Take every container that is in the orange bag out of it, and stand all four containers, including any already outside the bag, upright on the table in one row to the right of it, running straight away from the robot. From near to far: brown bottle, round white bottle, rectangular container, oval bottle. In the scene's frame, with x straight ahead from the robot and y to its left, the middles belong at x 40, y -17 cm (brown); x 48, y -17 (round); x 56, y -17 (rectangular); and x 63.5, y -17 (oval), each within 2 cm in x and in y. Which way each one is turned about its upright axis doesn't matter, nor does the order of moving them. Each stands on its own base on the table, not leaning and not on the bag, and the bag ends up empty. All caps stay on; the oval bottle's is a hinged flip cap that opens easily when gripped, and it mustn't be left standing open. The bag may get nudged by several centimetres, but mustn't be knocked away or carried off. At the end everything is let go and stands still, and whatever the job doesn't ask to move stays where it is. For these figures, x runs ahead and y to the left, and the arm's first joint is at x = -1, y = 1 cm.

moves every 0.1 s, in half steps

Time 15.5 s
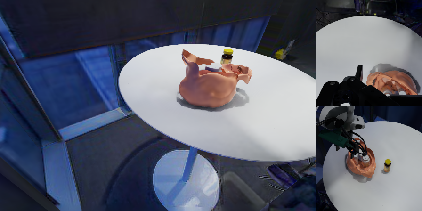C539 R595475342518597486419506441089e649408252

R498508511500500500480
R494514524501500502480
R489528547503498503482
R484540568504498505492
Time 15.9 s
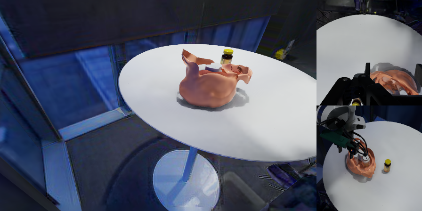C539 R594478344517598486419506441068e648408254

R484548583504496505500
R484552591504496505500
R484550595504494505500
R483548598504494505500
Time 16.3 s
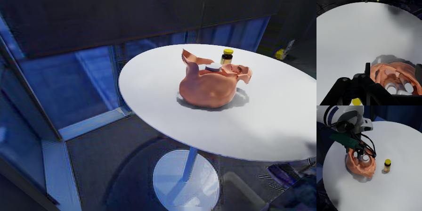C539 R592486354515598487420505441068e644408261

R481546599505494507500
R481546599505494507500
R480546597505494507500
R478546596505494507500
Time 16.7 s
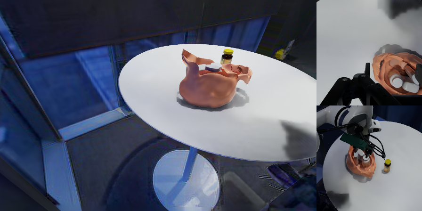C539 R589495366513599490421504439068e639409270

R478548596505494507500
R475548594505494507500
R475550594505496507500
R475552594505496507500
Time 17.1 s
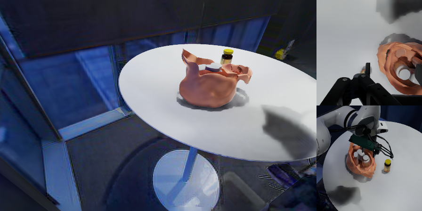C539 R587503378511599492422504438068e635412279

R475554594503496508500
R474554593503494509500
R474556593503494509500
R476558590503494509500
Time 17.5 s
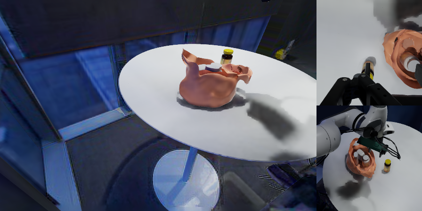C539 R585512389509599494423503437068e630416288

R475560588503496509500
R475562588503496509500
R474564586503496509500
R476566586505496509500
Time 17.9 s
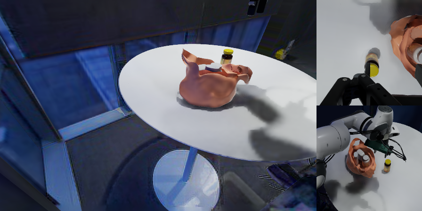C539 R582522398507600495424502436068e627422297

R477568581506494511500
R478570579506494511500
R482548560503496509500
R483546553503496508500
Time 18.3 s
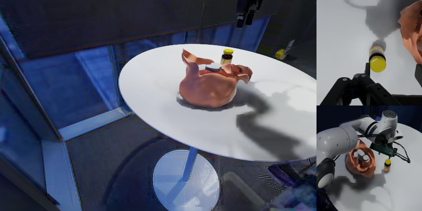C539 R581533406505600497425501434068e624427304

R483540547503496508500
R484540542503496508500
R485530535503498508500
R488528532503498508500
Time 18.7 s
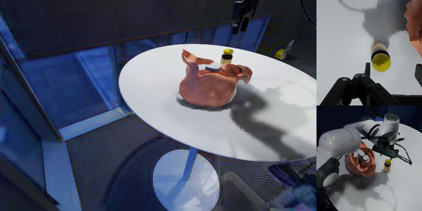C539 R580539410504600497425501434068e622431308

R489524528505498507500
R490522525505496507500
R489520521503496508500
R490518519503496508500
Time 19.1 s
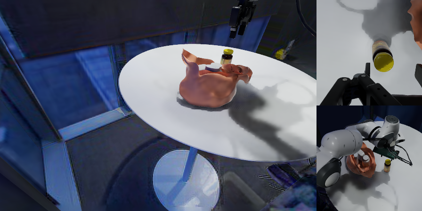C539 R579543411503600498425501433068e622433309

R490516519503498508500
R492516518503498508500
R491514516502498506500
R490510514502498506500
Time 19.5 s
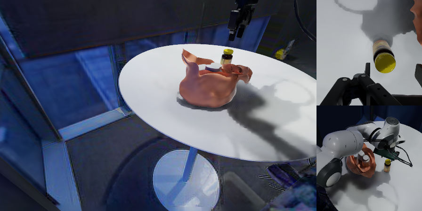C539 R579545412502600499426501433068e622434310

R490504514502498506500
R490500514502498506500
R490498514502498506500
R490498514502498506500
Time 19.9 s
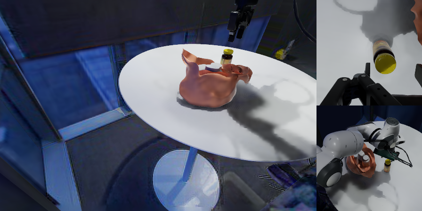C539 R579546412502600499426501433068e621434311

R490498514502498506500
R492498512
R495500508
R498500505
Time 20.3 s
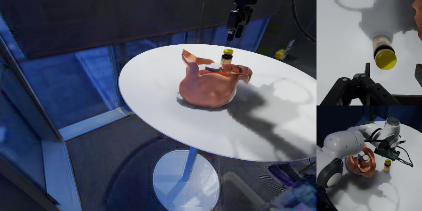C539 R578546413500600499426500433068e622434311

hold
hold
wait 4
R500512504
R497524510
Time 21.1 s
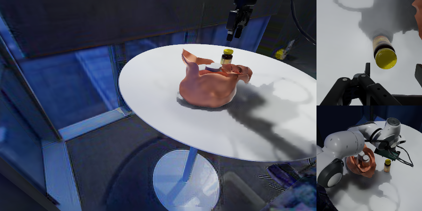C539 R578546414500600499426500433068e622435312

R497542510
R499552509
R498552507
R500544504
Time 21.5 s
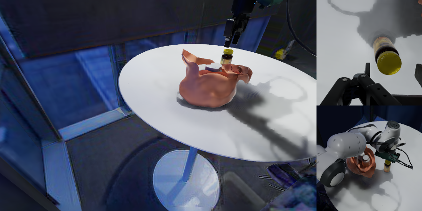C539 R578553414500600499426500433068e621438314

R499528503
R499520503
R499514503
R499516503
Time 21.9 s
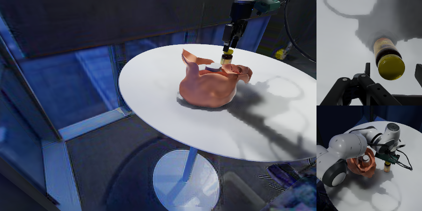C539 R578557415500600499426500433068e620440315

R499518503
R499520503
R498516501
R498512501
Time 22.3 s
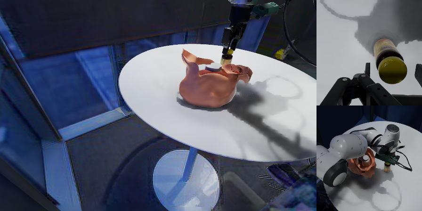C539 R578560415500600499426500433068e620441316

R498508501
R499504503
hold
hold
hold
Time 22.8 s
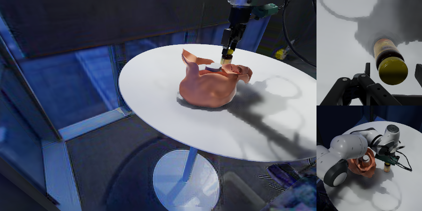C539 R578560415500600499426500433068e620441316

R500502500500500500460
R500502500500500500460
R500502500500500500460
R500500500500500500460
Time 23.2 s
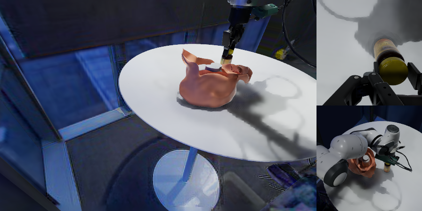C539 R578560415500600499426500433044e620441316

R500500500500500500460
R500500500500500500460
R500500500500500500460
R500500500500500500460
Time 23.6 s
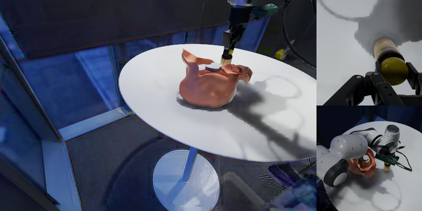C539 R578560415500600499426500433041e620441316

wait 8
R500486500
R500472500
R509448490
R518428480
R540424458
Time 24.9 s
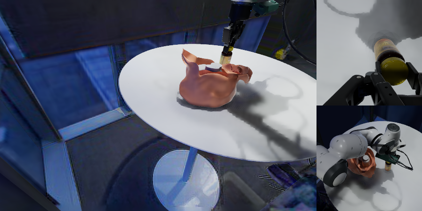C539 R578556417499600501426500433041e620440315

R559426436
R576438412
R585448401
R587458395
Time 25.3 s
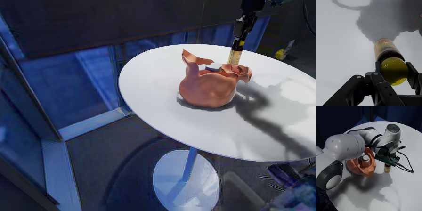C539 R586550410499600500426499433041e625432310

R587464395
R588470397
R589474399
R589478399
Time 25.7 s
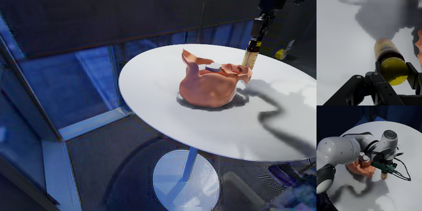C539 R596547400500600499426499433041e630424302

R587480402
R587482402
R586482402
R586486402
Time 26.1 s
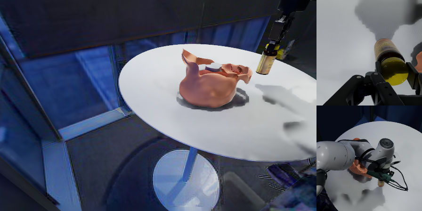C539 R608547390500600498426499433041e635418294

R584488403
R582492404
R582494404
R581500406
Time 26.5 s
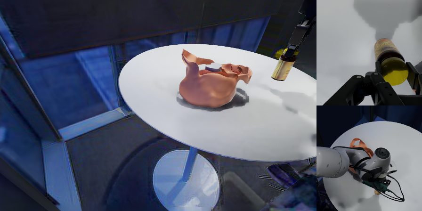C539 R618548380500600498426499433041e639414287

R579504407
R558500427
R549510435
R539518445
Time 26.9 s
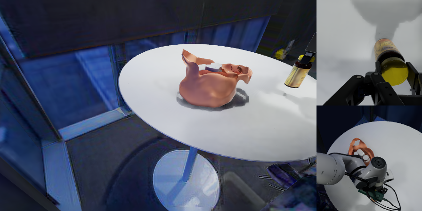C539 R626551372500600498426499433041e642412282

R537524450
R530516459
R523516470
R515516477
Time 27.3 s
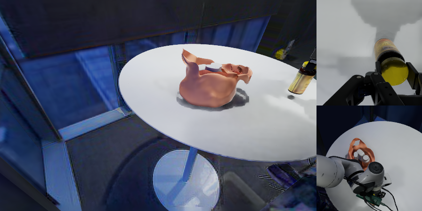C539 R629555369500600499426499433041e642412282

R512518481
R511520483
R510522486
R508520486
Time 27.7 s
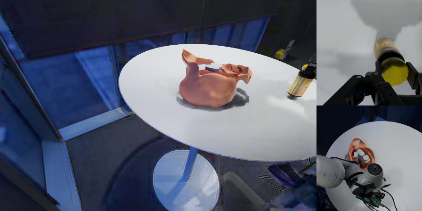C539 R630557368500600499426499433041e642412283

R508520486
R508514486
R506508487
R506506487
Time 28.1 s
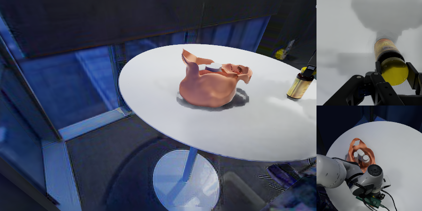C539 R630559368500600499426500433041e641413285

R506508487
R506506487
R506506487
R506504487
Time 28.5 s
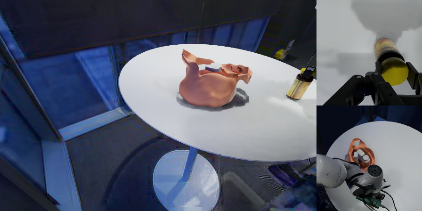C539 R630560368500600499426500433041e641413285

R504502488
R504500488
R504500488
R504500488
R505498490
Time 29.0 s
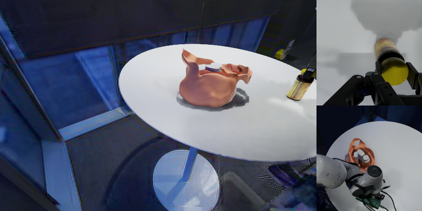C539 R630561367500600499426500433041e641413285

R504496492
R501496491
R499496492
R498496494
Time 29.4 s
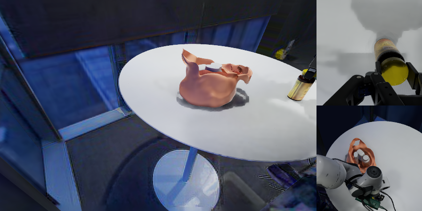C539 R631561367500600499426500433041e641413285

R499496496
hold
hold
R499498503
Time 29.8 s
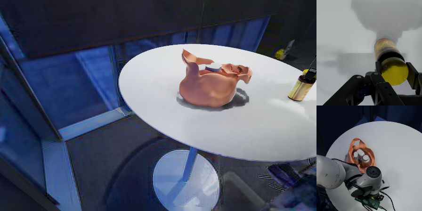C539 R631560366500600499426500433041e641413284

hold
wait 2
R499500503500500500527
R499500503500500500527
R499500503500500500527
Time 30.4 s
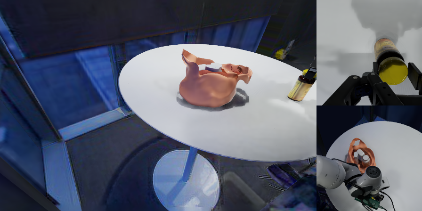C539 R630560366500600500426500433053e641413284

R501500502500500500520
R500500500500500500511
hold
hold
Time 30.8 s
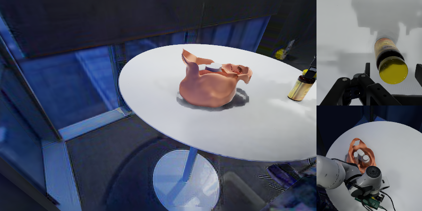C539 R630560366500600500426500433069e642413284

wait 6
R500488500
R500474500
R498446501500506500500
R497422499498512501500
R477416502497528499500
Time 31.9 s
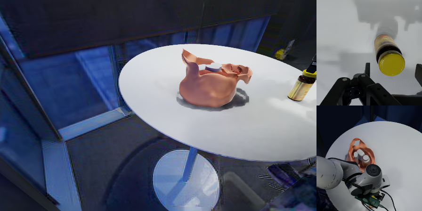C539 R630554367499600501424500435069e643411280

R457418505497542499500
R435436509497550497500
R421454512497554497500
R414470517496556495500
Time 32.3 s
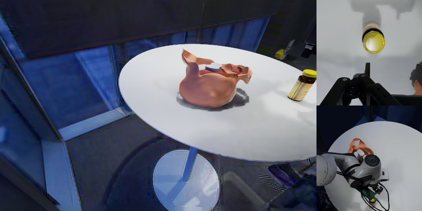C539 R620544369497600502411498454069e643410274

R413480519496556495500
R414486521494556496500
R413494525493556494500
R412500528493558494500
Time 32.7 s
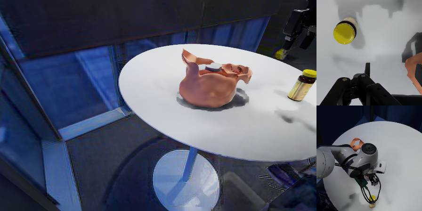C539 R606540371497600502402497480069e640410275

R410506529493558494500
R409510529493558494500
R409512531493558494500
R409514531493558494500
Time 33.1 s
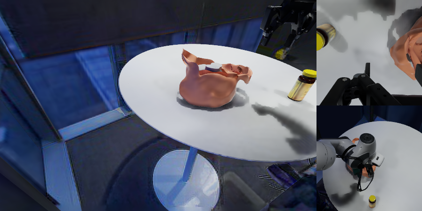C539 R592539374497600502400497508069e636412280

R409516531493558494500
R409518531493556494500
R409520531493556494500
R407524532493558494500
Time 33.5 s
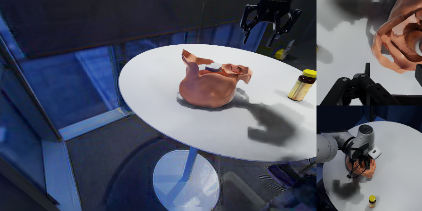C539 R578540377497600502406497534069e630415285

R407526532495558493500
R411532531495556493500
R421534529495552493500
R437532525495542493500
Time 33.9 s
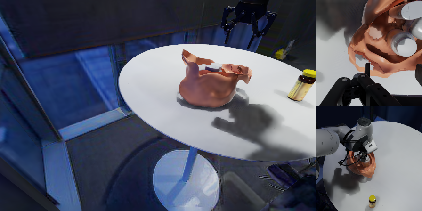C539 R565542379497600502418496557069e624419290

R451534524495536493500
R463532522495532493500
R471532519495528493500
R478530516495524493500
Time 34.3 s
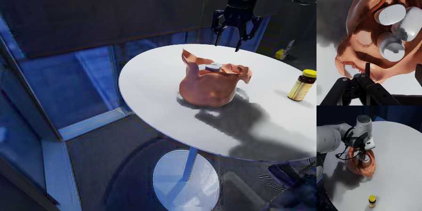C539 R559545381498600502427497568069e620422293

R481528513496520495500
R485524512496516495500
R489526510496512495500
R490528508496510495500
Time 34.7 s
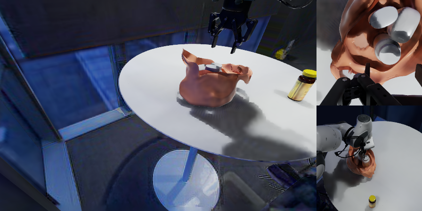C539 R557547382498600502430497571069e618424295

R490530508496508495500
R492526507496508495500
R495522508496506495500
R496518508497506497500
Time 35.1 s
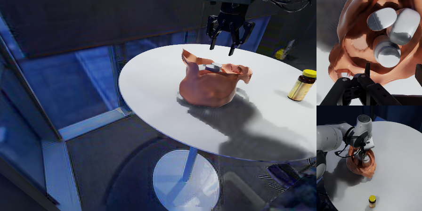C539 R556549382498600501431498572069e617425296

R498514507497506497500
R498514507497506497500
R498514505497506497500
R500514504497506497500
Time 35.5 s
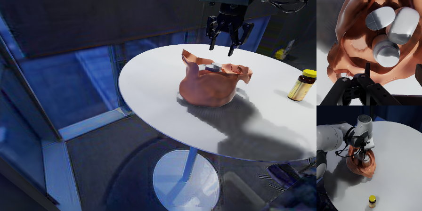C539 R556549383499600501432498573069e616426297

R499510503
R500504500
hold
hold
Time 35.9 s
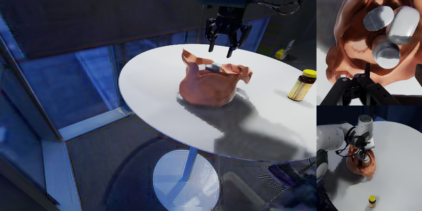C539 R556551383500600500433500574069e615427298

hold
hold
hold
hold
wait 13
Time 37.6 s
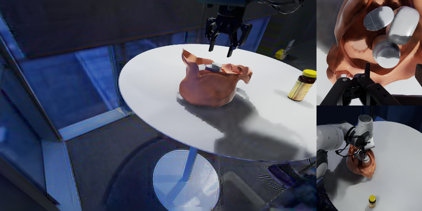C539 R556550383500600500433500574069e616427297

hold
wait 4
R499516503
R497530503
R497544503
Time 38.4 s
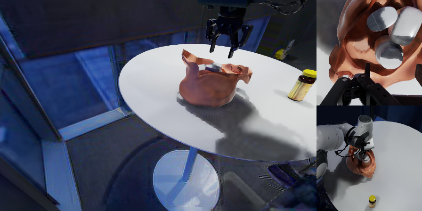C539 R556551382500600499433501574069e616427297

R494552507
R490554512
R488552515
R487546517
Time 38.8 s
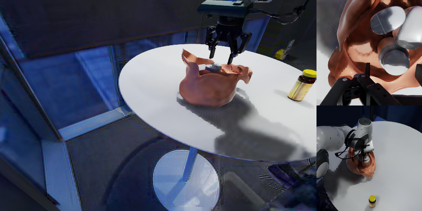C539 R557556381501600498433502574069e614428299

R487538517
R487536516
R487534516
R487534516
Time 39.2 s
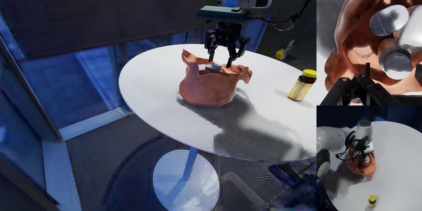C539 R557560381501600499433502574068e613429300

R487532516
R487528516
R487522516
R487518516
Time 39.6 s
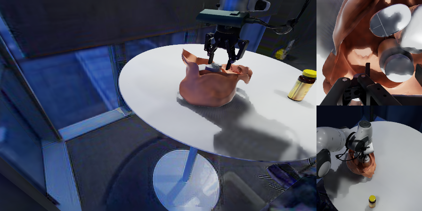C539 R557561381501600499433502574068e613430301

R487516516
R488516513503500503460
R491512510501498502460
R492506507500500500460
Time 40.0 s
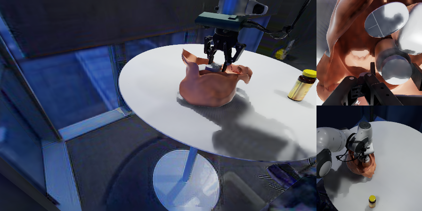C539 R556563383500600500433500574051e612431301

R493500505500500500460
R495498504500500500460
R498500501498500501460
R500500500498500501460
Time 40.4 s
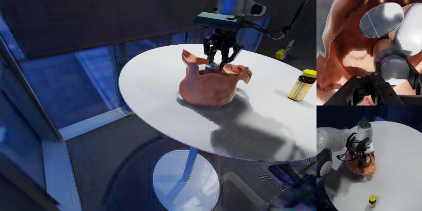C539 R555563383500600501433499574042e612432302

R501498497498500501460
R501498497
hold
hold
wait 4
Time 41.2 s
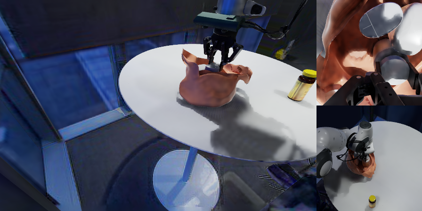C539 R555563383499600500433499574042e612432302

hold
R504486499
R506472500
R509444501
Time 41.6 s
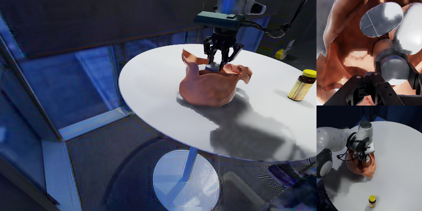C539 R555563384500600500433500574042e612431302

R513418501
R519382499502494499490
R525356497502488499490
R549352495502484499490
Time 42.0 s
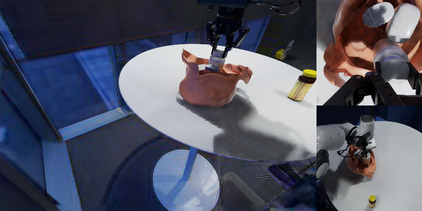C539 R556549385499600499430500572042e616427298

R571358495502482499490
R593398493504484499490
R607436490503486497490
R615472483503488497490
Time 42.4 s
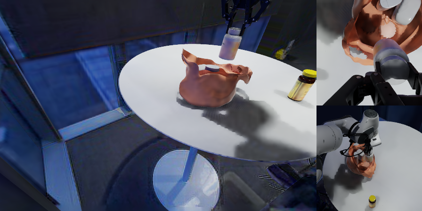C539 R567533386499600499425500566042e624420292

R615488481503488497490
R614496479503488497490
R611496483504488499490
R607500484506488500490
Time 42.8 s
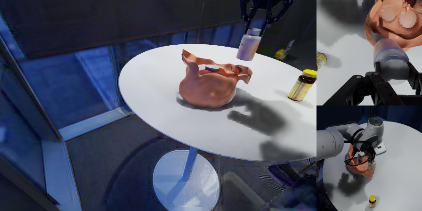C539 R582533385500600496421502561042e629417289

R606502487508488499490
R604508487509488501490
R602512488509488501490
R600520489509488501490
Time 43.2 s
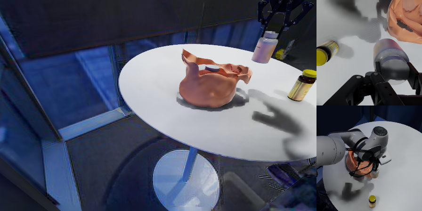C539 R597536385500600496417502556042e633415287

R597524490509488501490
R592534490509488501490
R588540489509488501490
R578550491509488501490
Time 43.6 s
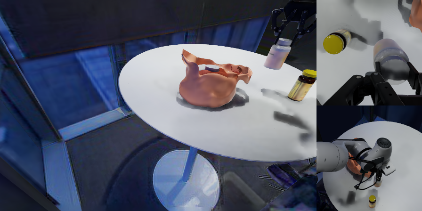C539 R610542385500600497414502551042e636415288

R571558491509488501490
R553568493507490502490
R539572496506492500490
R526564501506496500490
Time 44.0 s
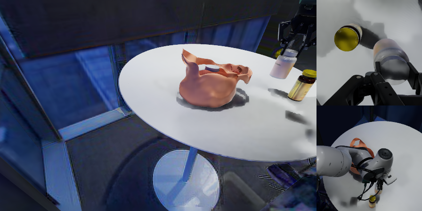C539 R618551383500600497412501547042e637416290

R514558503506498500490
R508548505506498500490
R506542504508500499490
R506534504508500499490
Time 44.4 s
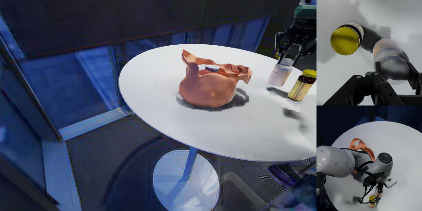C539 R619558383500600497411502546042e635418295

R503528503507500502490
R503524501507500502490
R501522502507500502490
R503520503506500500490
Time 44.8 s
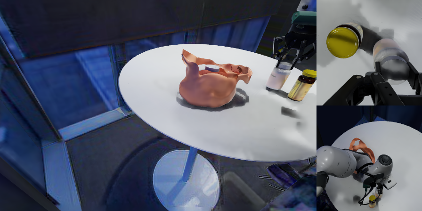C539 R620561383500600497411501546042e634419297

R501514502506500500490
R501508502506500500490
R500508504509500501490
R500510504509500501490
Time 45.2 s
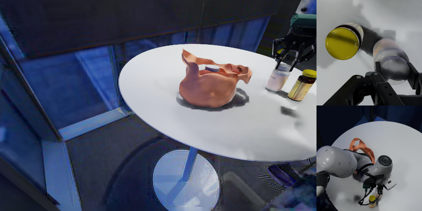C539 R620563383500600497411502546042e634420298

R499508503507500502490
R500508500506500500490
R501504502506500500490
R501502502507500502490
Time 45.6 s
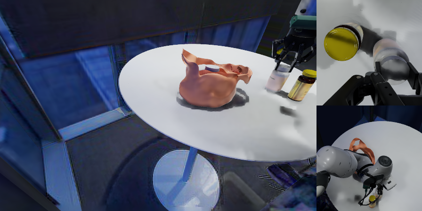C539 R620564383500600497411502546042e634420298

R499502503507500502490
R499502503507500502490
hold
hold
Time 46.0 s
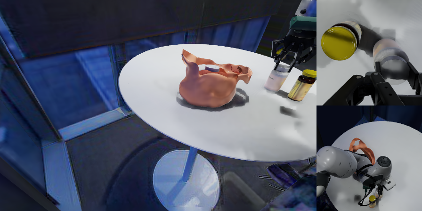C539 R620564384500600499411500546042e634420298

hold
hold
R501498497
R501498497
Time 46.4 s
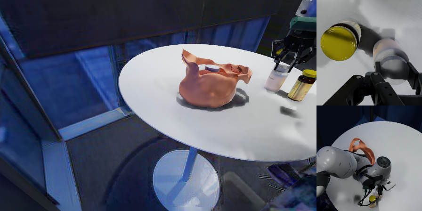C539 R620564384499600500411500546042e634420298

R501498497
R501498497
R501498497500500500523
R501498497499500498523
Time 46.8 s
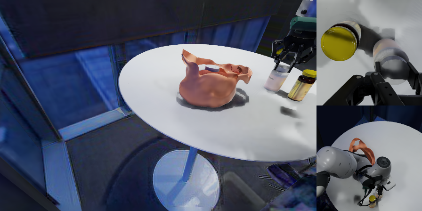C539 R620564384499600500411499546045e634420298

R501498497499500498523
R501498497500500500516
R500496500500500500507
hold
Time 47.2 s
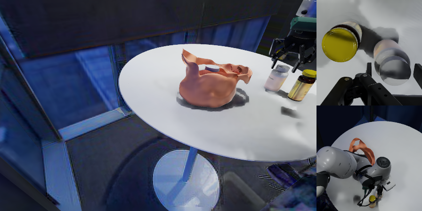C539 R620564384499600500411499547065e634420298

hold
hold
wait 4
R502486499
R502472499
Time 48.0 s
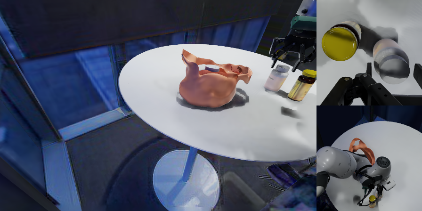C539 R620563384499600500411499547065e635420297

R499446498498502501500
R500424496495506504500
R481416494491514510500
R460416496488520515500
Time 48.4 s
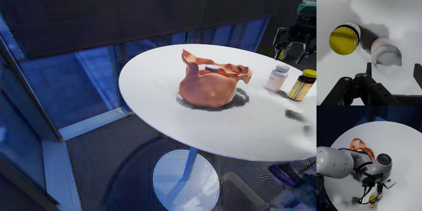C539 R618554383496600499413497549065e636417292

R434432499485526518500
R415448501484528521500
R403466502482528521487
R399476503482528521487
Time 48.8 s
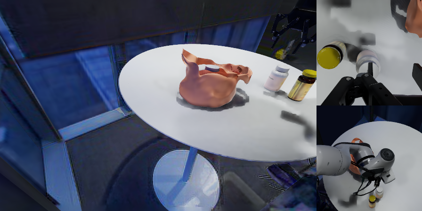C539 R607545382484599494420491559057e637415289

R397484504482530521490
R396490506482530520500
R395498509480530520500
R392504512480528520500
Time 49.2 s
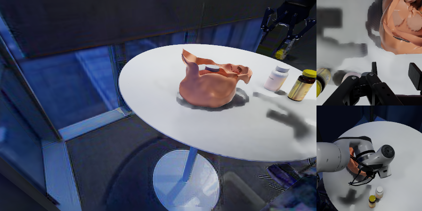C539 R593542381472596491429486569051e636415289

R390508515480528520500
R390512515480528520500
R390516515480528520500
R390518513480528520500
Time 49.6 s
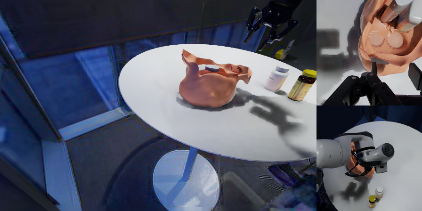C539 R579542381460591488440484579051e633417292

R392520514480528520500
R400522513482526520500
R420522515484522514500
R432526517487520511500
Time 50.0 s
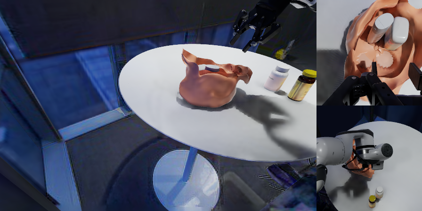C539 R567543380450586486450485585051e631420296

R441528520489518510500
R446528520490518508500
R453530522492516507500
R457528522493514505500
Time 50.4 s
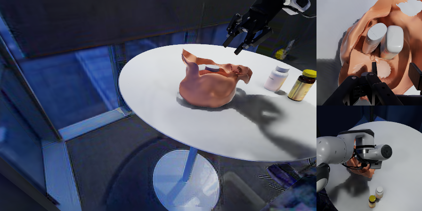C539 R561545379445582486455486588051e629421298

R461526523493514505500
R467526521494512502500
R470530522496510501500
R472532521498508501500
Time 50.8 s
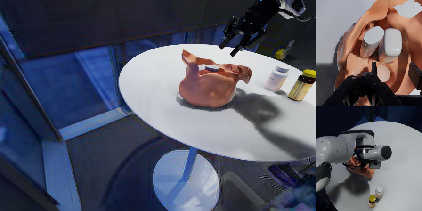C539 R558546380444581486458486590051e628422299

R473530520498508501500
R477526519497506499500
R480520520
R482518520
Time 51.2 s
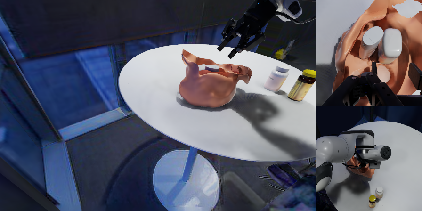C539 R558548380443581486458487590051e628423300

R484516519
R483518517
R485516516
R489512510
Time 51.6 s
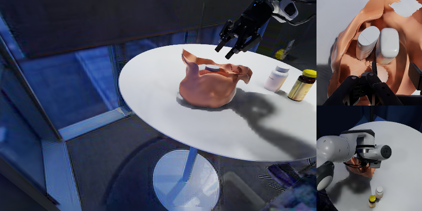C539 R556549381444581486460487591051e627425302

R494506507
hold
hold
R502496499
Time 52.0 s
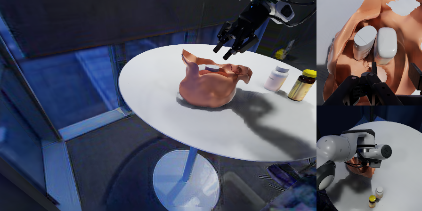C539 R555550382444581486460488591051e626426303

R504496499
R503496497
R503498497
R503498497
R503498497
R503498497
R503498497
R503498497
R503498497
R503498497
R503498497
R503498497
R503498497
R503498497
R496510495
R489522493
R476544492500502500500
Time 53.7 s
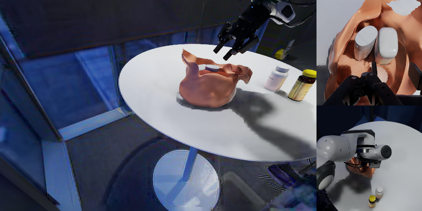C539 R555551382443581487461488591051e626426303

R462558490
R461560493500500500500
R461562497
R465556502
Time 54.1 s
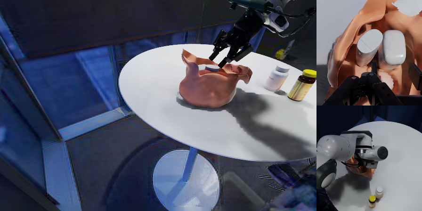C539 R551557379444581487463489592051e624428305

R465550509
R466544512
R467538514
R469534516
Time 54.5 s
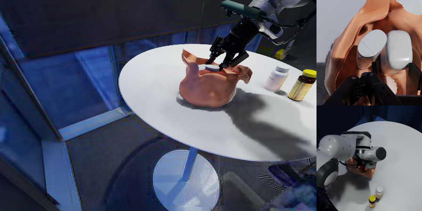C539 R549561378444582487463490592051e622430306

R469532516
R471534513
R469538509
R471538508
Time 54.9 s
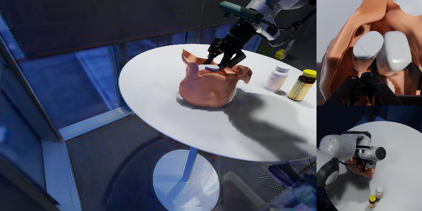C539 R548562379443581487463489592051e622431307

R475536507
R479534506
R480528509
R481522511
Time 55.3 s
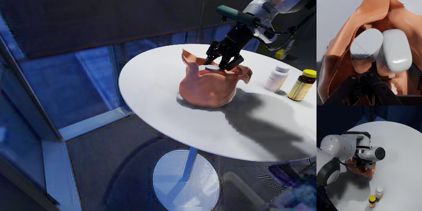C539 R546565378444581487463489592051e620432308

R483516513503498501460
R489512510500500500460
R494504507500500500460
R499500503500500500460
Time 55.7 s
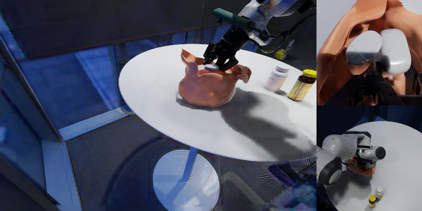C539 R544566380443581487462488592040e619434310

R502500499500500500461
R502500499500500500461
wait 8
R507488502
R512474504
R521448509
R528422513
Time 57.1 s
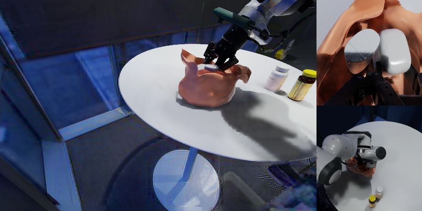C539 R545565381443581488463487592040e620434309

R540384515
R548356514
R564346511493496498490
R576350504490496495490
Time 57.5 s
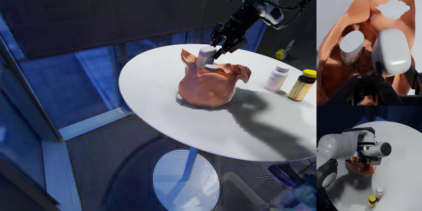C539 R551549387442581489461485591040e624428305

R590388501489494493490
R597426503489492493490
R599458504489492493490
R601476508489490493490
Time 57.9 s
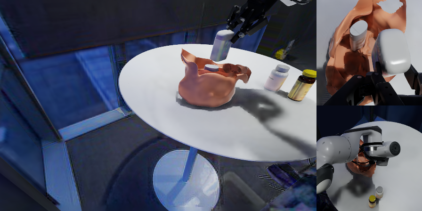C539 R564539390444582485459488590040e630423301

R600480510491488493490
R598480513492486495490
R595484516492486495490
R596488518492486495490
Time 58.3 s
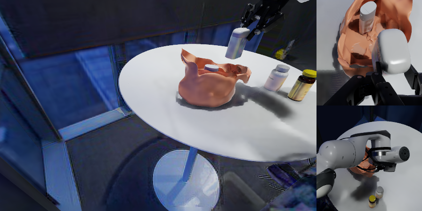C539 R578537393446582481455490589040e634424303

R597494522492486495490
R596498522492486495490
R596500522492486495490
R596502522491486493490
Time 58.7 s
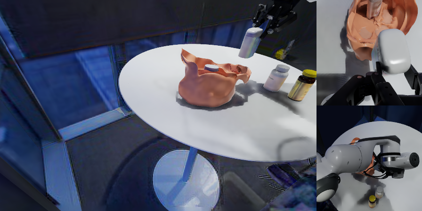C539 R591538397448583478450492586040e637426307

R596506522491486493490
R596510524491486493490
R593522521492486495490
R590534520492486495490
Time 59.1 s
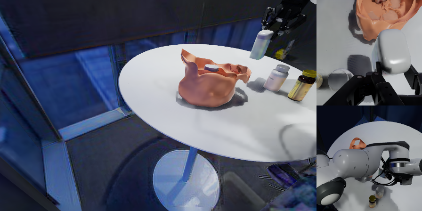C539 R604541402451583474446494584040e640430312

R571554514489486493490
R554568508489484493490
R533550503491488493490
R521548499492490495490
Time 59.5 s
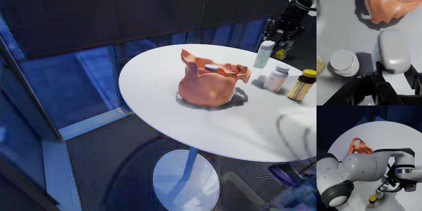C539 R611551403453583470442496582040e641436318

R516542498493490494490
R516538496493492494490
R514526497495494493490
R515524499496494495490
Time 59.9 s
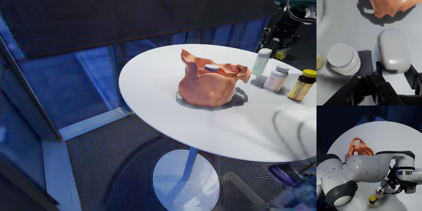C539 R611558403454583468440498580040e640440322

R513520500498496494490
R513518501498496494490
R511518502498498494490
R511516502
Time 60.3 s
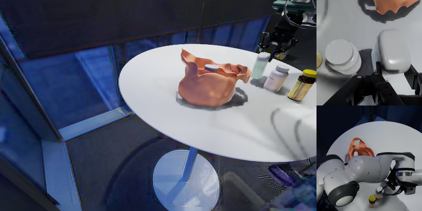C539 R611562403454582467440499580040e640442323

R510514503
R510512503
R509512501
R507506502
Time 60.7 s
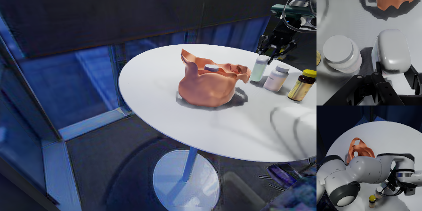C539 R612565403455583467440499580040e640444324

R507502502
R505496502
R505494502
R505494502
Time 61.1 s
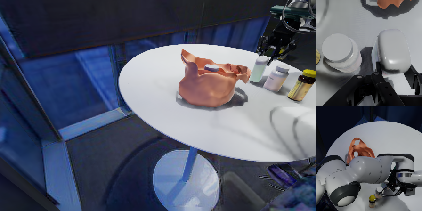C539 R612565403455583467440499580040e640444324

R507494502
R506496500
R504496499
R503496497
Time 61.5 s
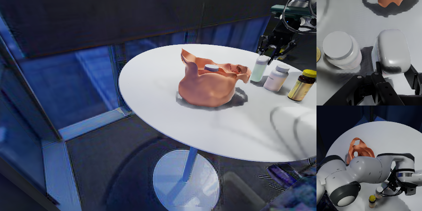C539 R613565404456583467439499579040e640444324

R500498496
R500496496
R499496496
R501496497
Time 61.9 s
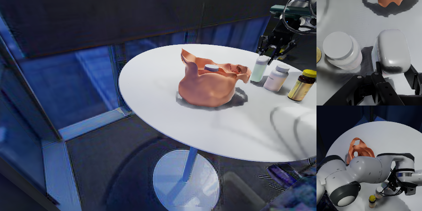C539 R613565403456584466439500579040e640444324

R501496497
R501496497
R499496498
R499496496
R499498496
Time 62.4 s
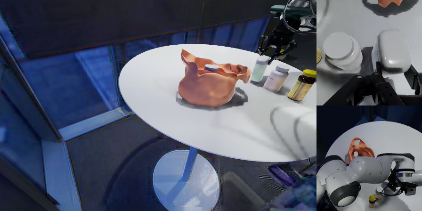C539 R613565403456583466439500580040e640444324

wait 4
R498502501507500508490
R495506504512500515490
R495512504512500515490
R497518503510500511490
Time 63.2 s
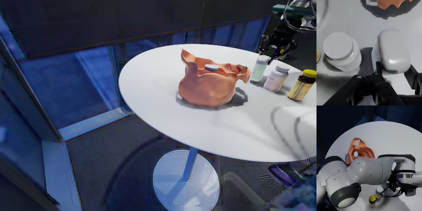C539 R613565403453582467439497579040e642444325

R496518501509500507490
R494516502508500505490
R493516505508502505490
R494514507508502504490
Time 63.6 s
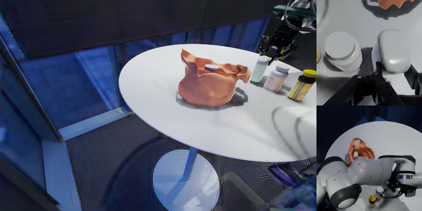C539 R613565403453581467439497579040e642444325

R494514507508502504524
R496514506508502504524
R497512503508500504524
R498510501505500502517
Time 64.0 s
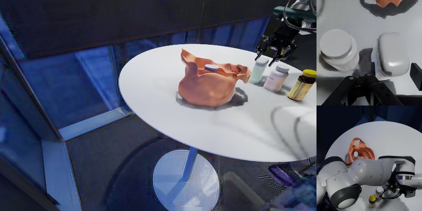C539 R612566404451582469439493579060e642444325

R499506498503500501508
hold
hold
hold
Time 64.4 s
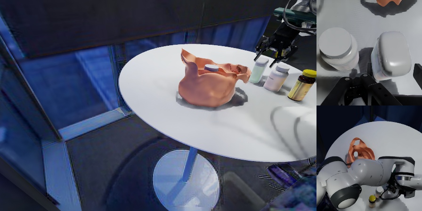C539 R612567403451582470439492579064e642444325

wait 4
R500484500
R500470500
R502444499
R502422495
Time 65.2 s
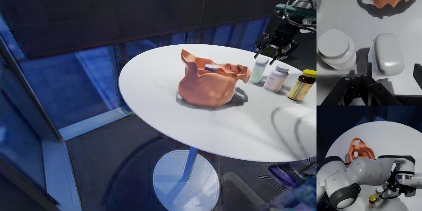C539 R612563405450582472439490579064e642442323

R487396481500490494500
R472380470502482489500
R456396456505478483500
R444418446504478482500
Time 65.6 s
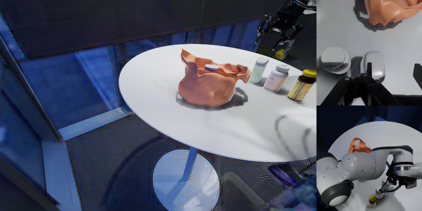C539 R605547404454584472433487573064e640435317

R439446439502480482500
R440466441502480482500
R441478445504482482500
R442484451506482483500
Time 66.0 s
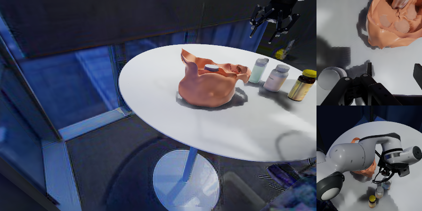C539 R593541396462588470424489564064e634429310

R438488454508482482500
R437490455510482481500
R435492456511482483500
R433494457511484483500
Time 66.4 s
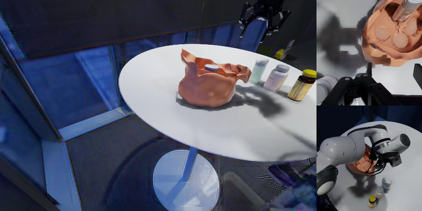C539 R581539389471591471417490554064e630426305

R435496458511484483500
R436498460511484483500
R435502462511484483500
R435504462511482483500
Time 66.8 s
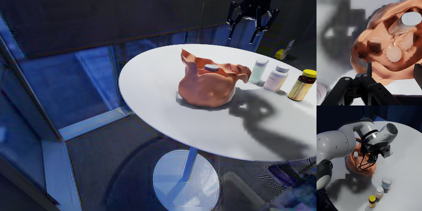C539 R568539382478594473411492545064e626424300

R434508465511482483500
R434510467511484483500
R458510479508490486500
R464514483508492486500
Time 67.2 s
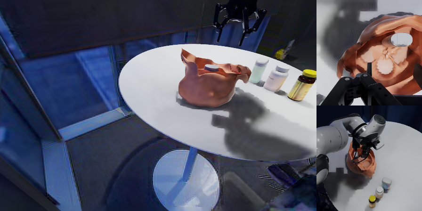C539 R557539375486596475407495535064e621424298

R471516490507492489500
R469520492507492489500
R478518498507494489500
R479524501505496490500
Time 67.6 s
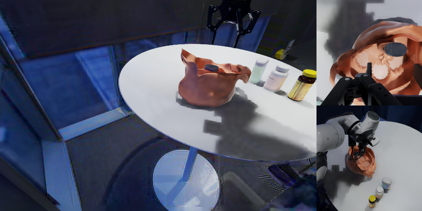C539 R552540372489597477405496530064e619424297

R484526504505498490500
R486528507505498492500
R486528509504500492500
R488526509504500492500
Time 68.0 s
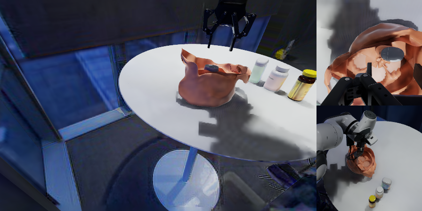C539 R549542370491597478404497528064e618425297

R491524510504500492500
R493526511504502492500
R494528513502502493500
R497524514502502493500
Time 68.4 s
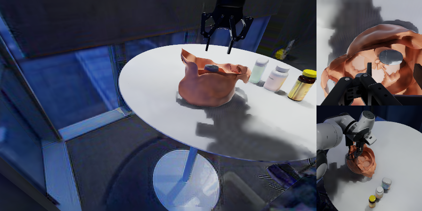C539 R548544370492597479404498527064e617426297

R499520515502502493500
R500516517502504495500
R500512517502504495500
R500512517502504495500
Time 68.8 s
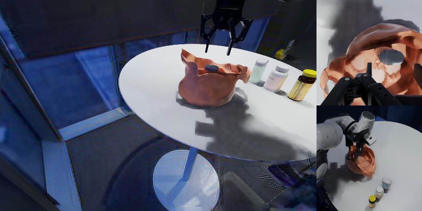C539 R548545370492598479404498527064e616426297

R499510515
R496508512
R495504510
R496500508
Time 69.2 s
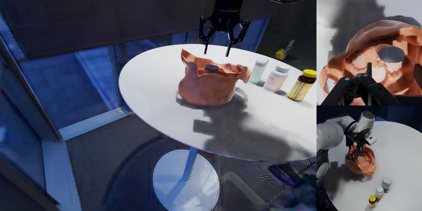C539 R548547371494598480404500528064e615427298

R500498504
hold
R503498497
R503498497
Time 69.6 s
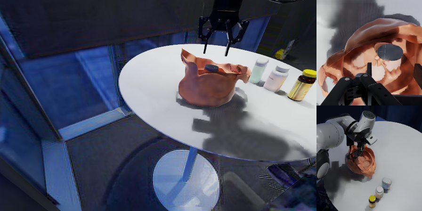C539 R547547372494598480404499528064e615428299

R502498495
R502498495
R502498495
R503498497
R503498497
R503498497
R503498497
R503498497
R503498497
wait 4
R497510499500496500500
R495524498498494501500
R493548492496490501500
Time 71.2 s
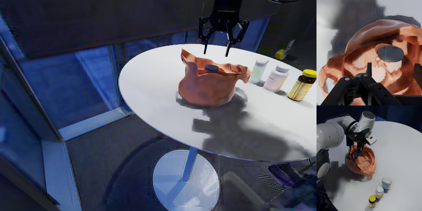C539 R548548371494598479404500528064e615428299

R491566488494488502500
R492568490494488502500
R491566493497492503500
R487558500500494504500
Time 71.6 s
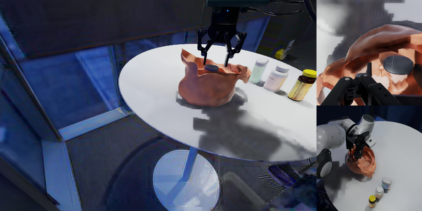C539 R548555368497597475403503523064e613431302

R484550504502496506500
R485544506502496506500
R485538506502498506500
R485534506505498507500
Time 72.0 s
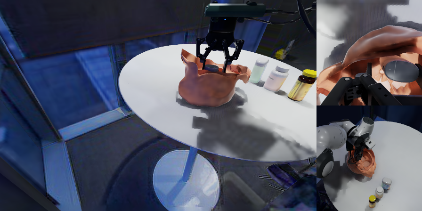C539 R548560367497597475403503522064e612433303

R486532507505498507500
R487534505505498507500
R488534502502498506500
R488530502502498506500
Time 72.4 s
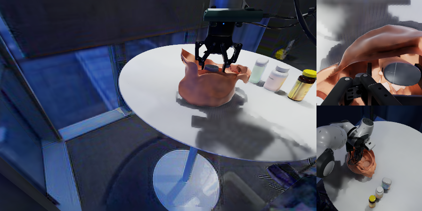C539 R547563367497597475402503522064e611434304

R489524504504498505500
R488520507505500507500
R488516509505500507500
R489516506504500505500
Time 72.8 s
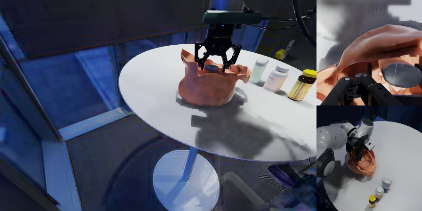C539 R547564367497597475402502522064e611434304

R491516505502500506460
R492514503502498506460
R494510500501500504460
R496506500501500502460
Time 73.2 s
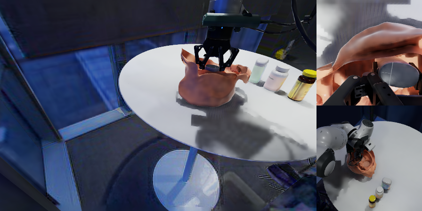C539 R546565368495597476402501521048e611435305

R497504499501500502460
R497504499501500502460
R499504498500500500460
R499504498
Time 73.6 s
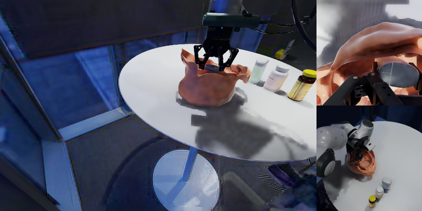C539 R546565368495597476402500521048e611434304

R501504497
R501504497
R501504497
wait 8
R503490501
R504476505
R508450510
R513422517
R518380525
R526346529
R546338538497496497490
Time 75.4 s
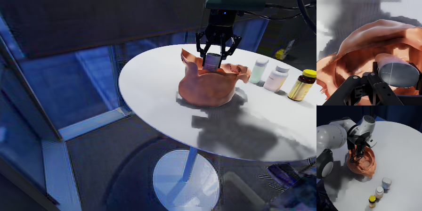C539 R546553372493597477402498522048e614431302

R564346547497492497490
R580386556496488495490
R590424559498486494490
R591454562497484492490
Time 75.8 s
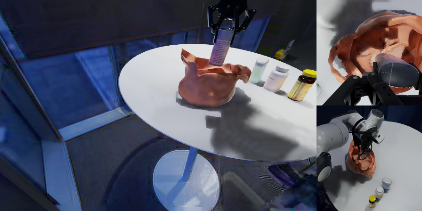C539 R555539380492597477402496517048e619427301

R590468560497482492490
R587474564497482491490
R584476567497482491490
R583480570498482490490
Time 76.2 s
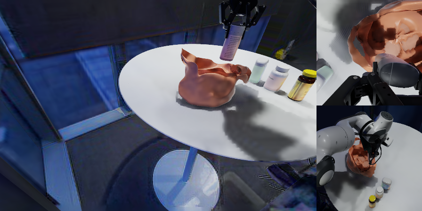C539 R567537388494597477400496509048e622428304

R582482572497482492490
R584484571497482492490
R584484571497482492490
R586486573497482491490
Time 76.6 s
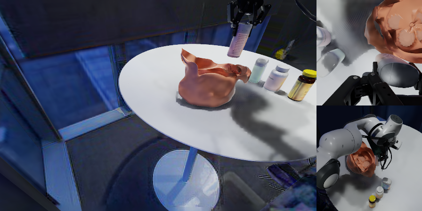C539 R577538397496597477400496500048e624431309

R586488571497482491490
R584492571497482491490
R584496571497484491490
R581506570497484491490
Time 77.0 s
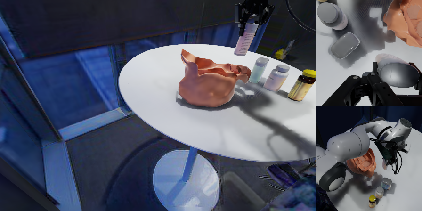C539 R588540407498597477400496492048e626436314

R581516568497484491490
R568534556497482491490
R557550545497482491490
R540562532498484490490
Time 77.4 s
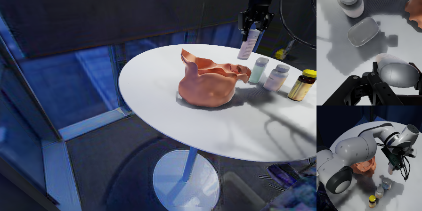C539 R596548413500597476401496484048e627442320

R527564526499484492490
R519546523501488491490
R516536522502492493490
R514524520504496492490
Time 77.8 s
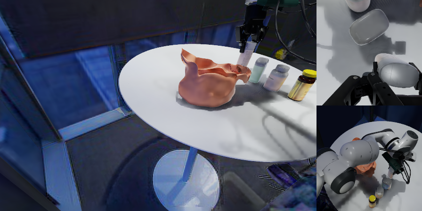C539 R597559413502597475402496479048e626447323

R512518521504498492490
R513514519504498492490
R513510517504498492490
R513506517502498493490
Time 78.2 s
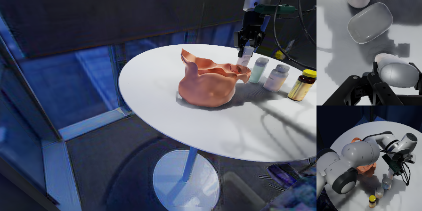C539 R597564414502597475402496479048e626450325

R513502517502498493490
R513502517502498493490
R511498517504498492490
R511494517504498492490
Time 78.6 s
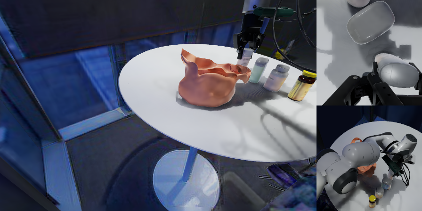C539 R597565414502597475402497479048e626450325

R511494517504498492490
R511498517502498493490
R511502517502498493490
R510502516502500495490
R511502513
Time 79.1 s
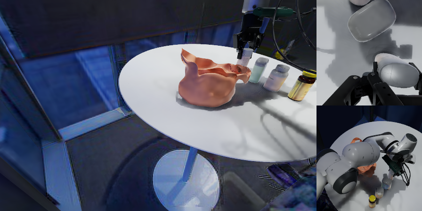C539 R598565414503597476402497478048e625451325

R510502511
R510502511
R510502511
R510502511
R507502508
R507502506
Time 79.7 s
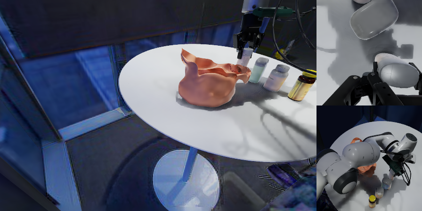C539 R598565415504597476403498477048e625451325

R506502504
R505502502
R505502502
R505502502
R504502500
R504502500
R504502500
R504502500499502498526
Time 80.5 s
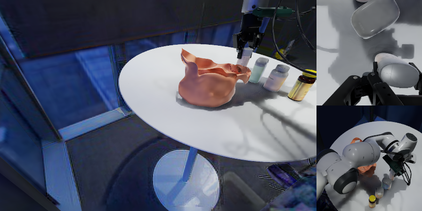C539 R598565416504597477403499477048e625452326

R504502500499502498526
R506502500499502498526
R504498500499502498519
R501492502499502498510
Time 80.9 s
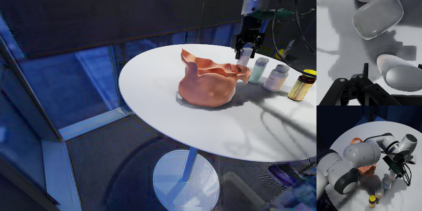C539 R599567416505597476403500477074e625453326

R498488501
R497488497
R498492494
R499494492
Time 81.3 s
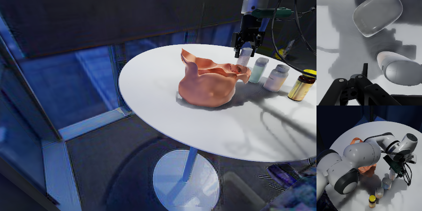C539 R599566417505597477402500478074e625453326

R500496489
R499496492
R500496494
R499496496
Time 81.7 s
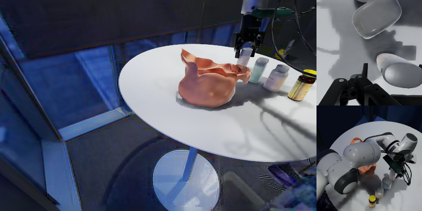C539 R599566416505597476402500478074e625453326

R501482497
R501468497
R501442497
R501420497
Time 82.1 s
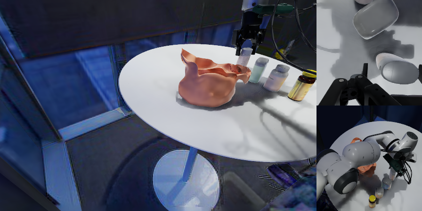C539 R599562416506597476402500478074e625451325

R501390497
R503368497
R503354497501500502515
R505348496501500502515
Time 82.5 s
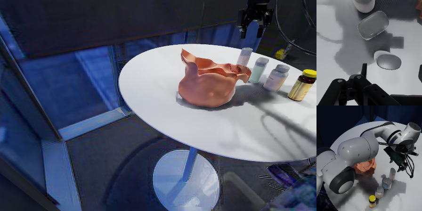C539 R598543416505597476403500478082e627445322

R507386495501500502512
R508426497
R508470499
R506498500
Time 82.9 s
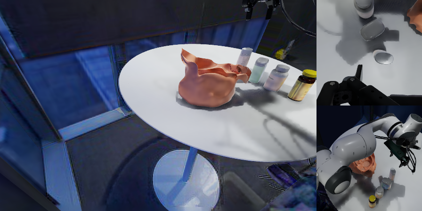C539 R598530416505597476403500478089e628440319

R507508502
R505508502
R505508502
R505508502
R505508502
R503506503
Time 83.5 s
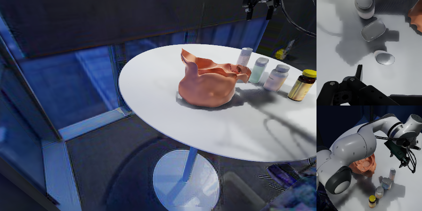C539 R599530416505597476402500478089e628441319

R501504502
hold
hold
hold
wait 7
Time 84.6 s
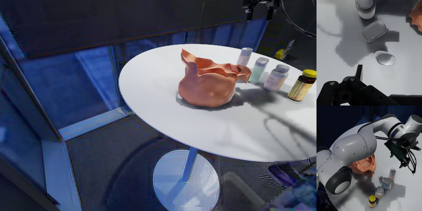C539 R599531416505597476402500478089e628441319

hold
hold
hold
hold
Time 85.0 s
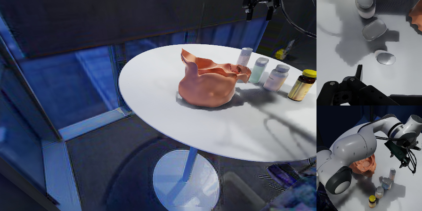C539 R599531416505597476403500478089e628441319

done
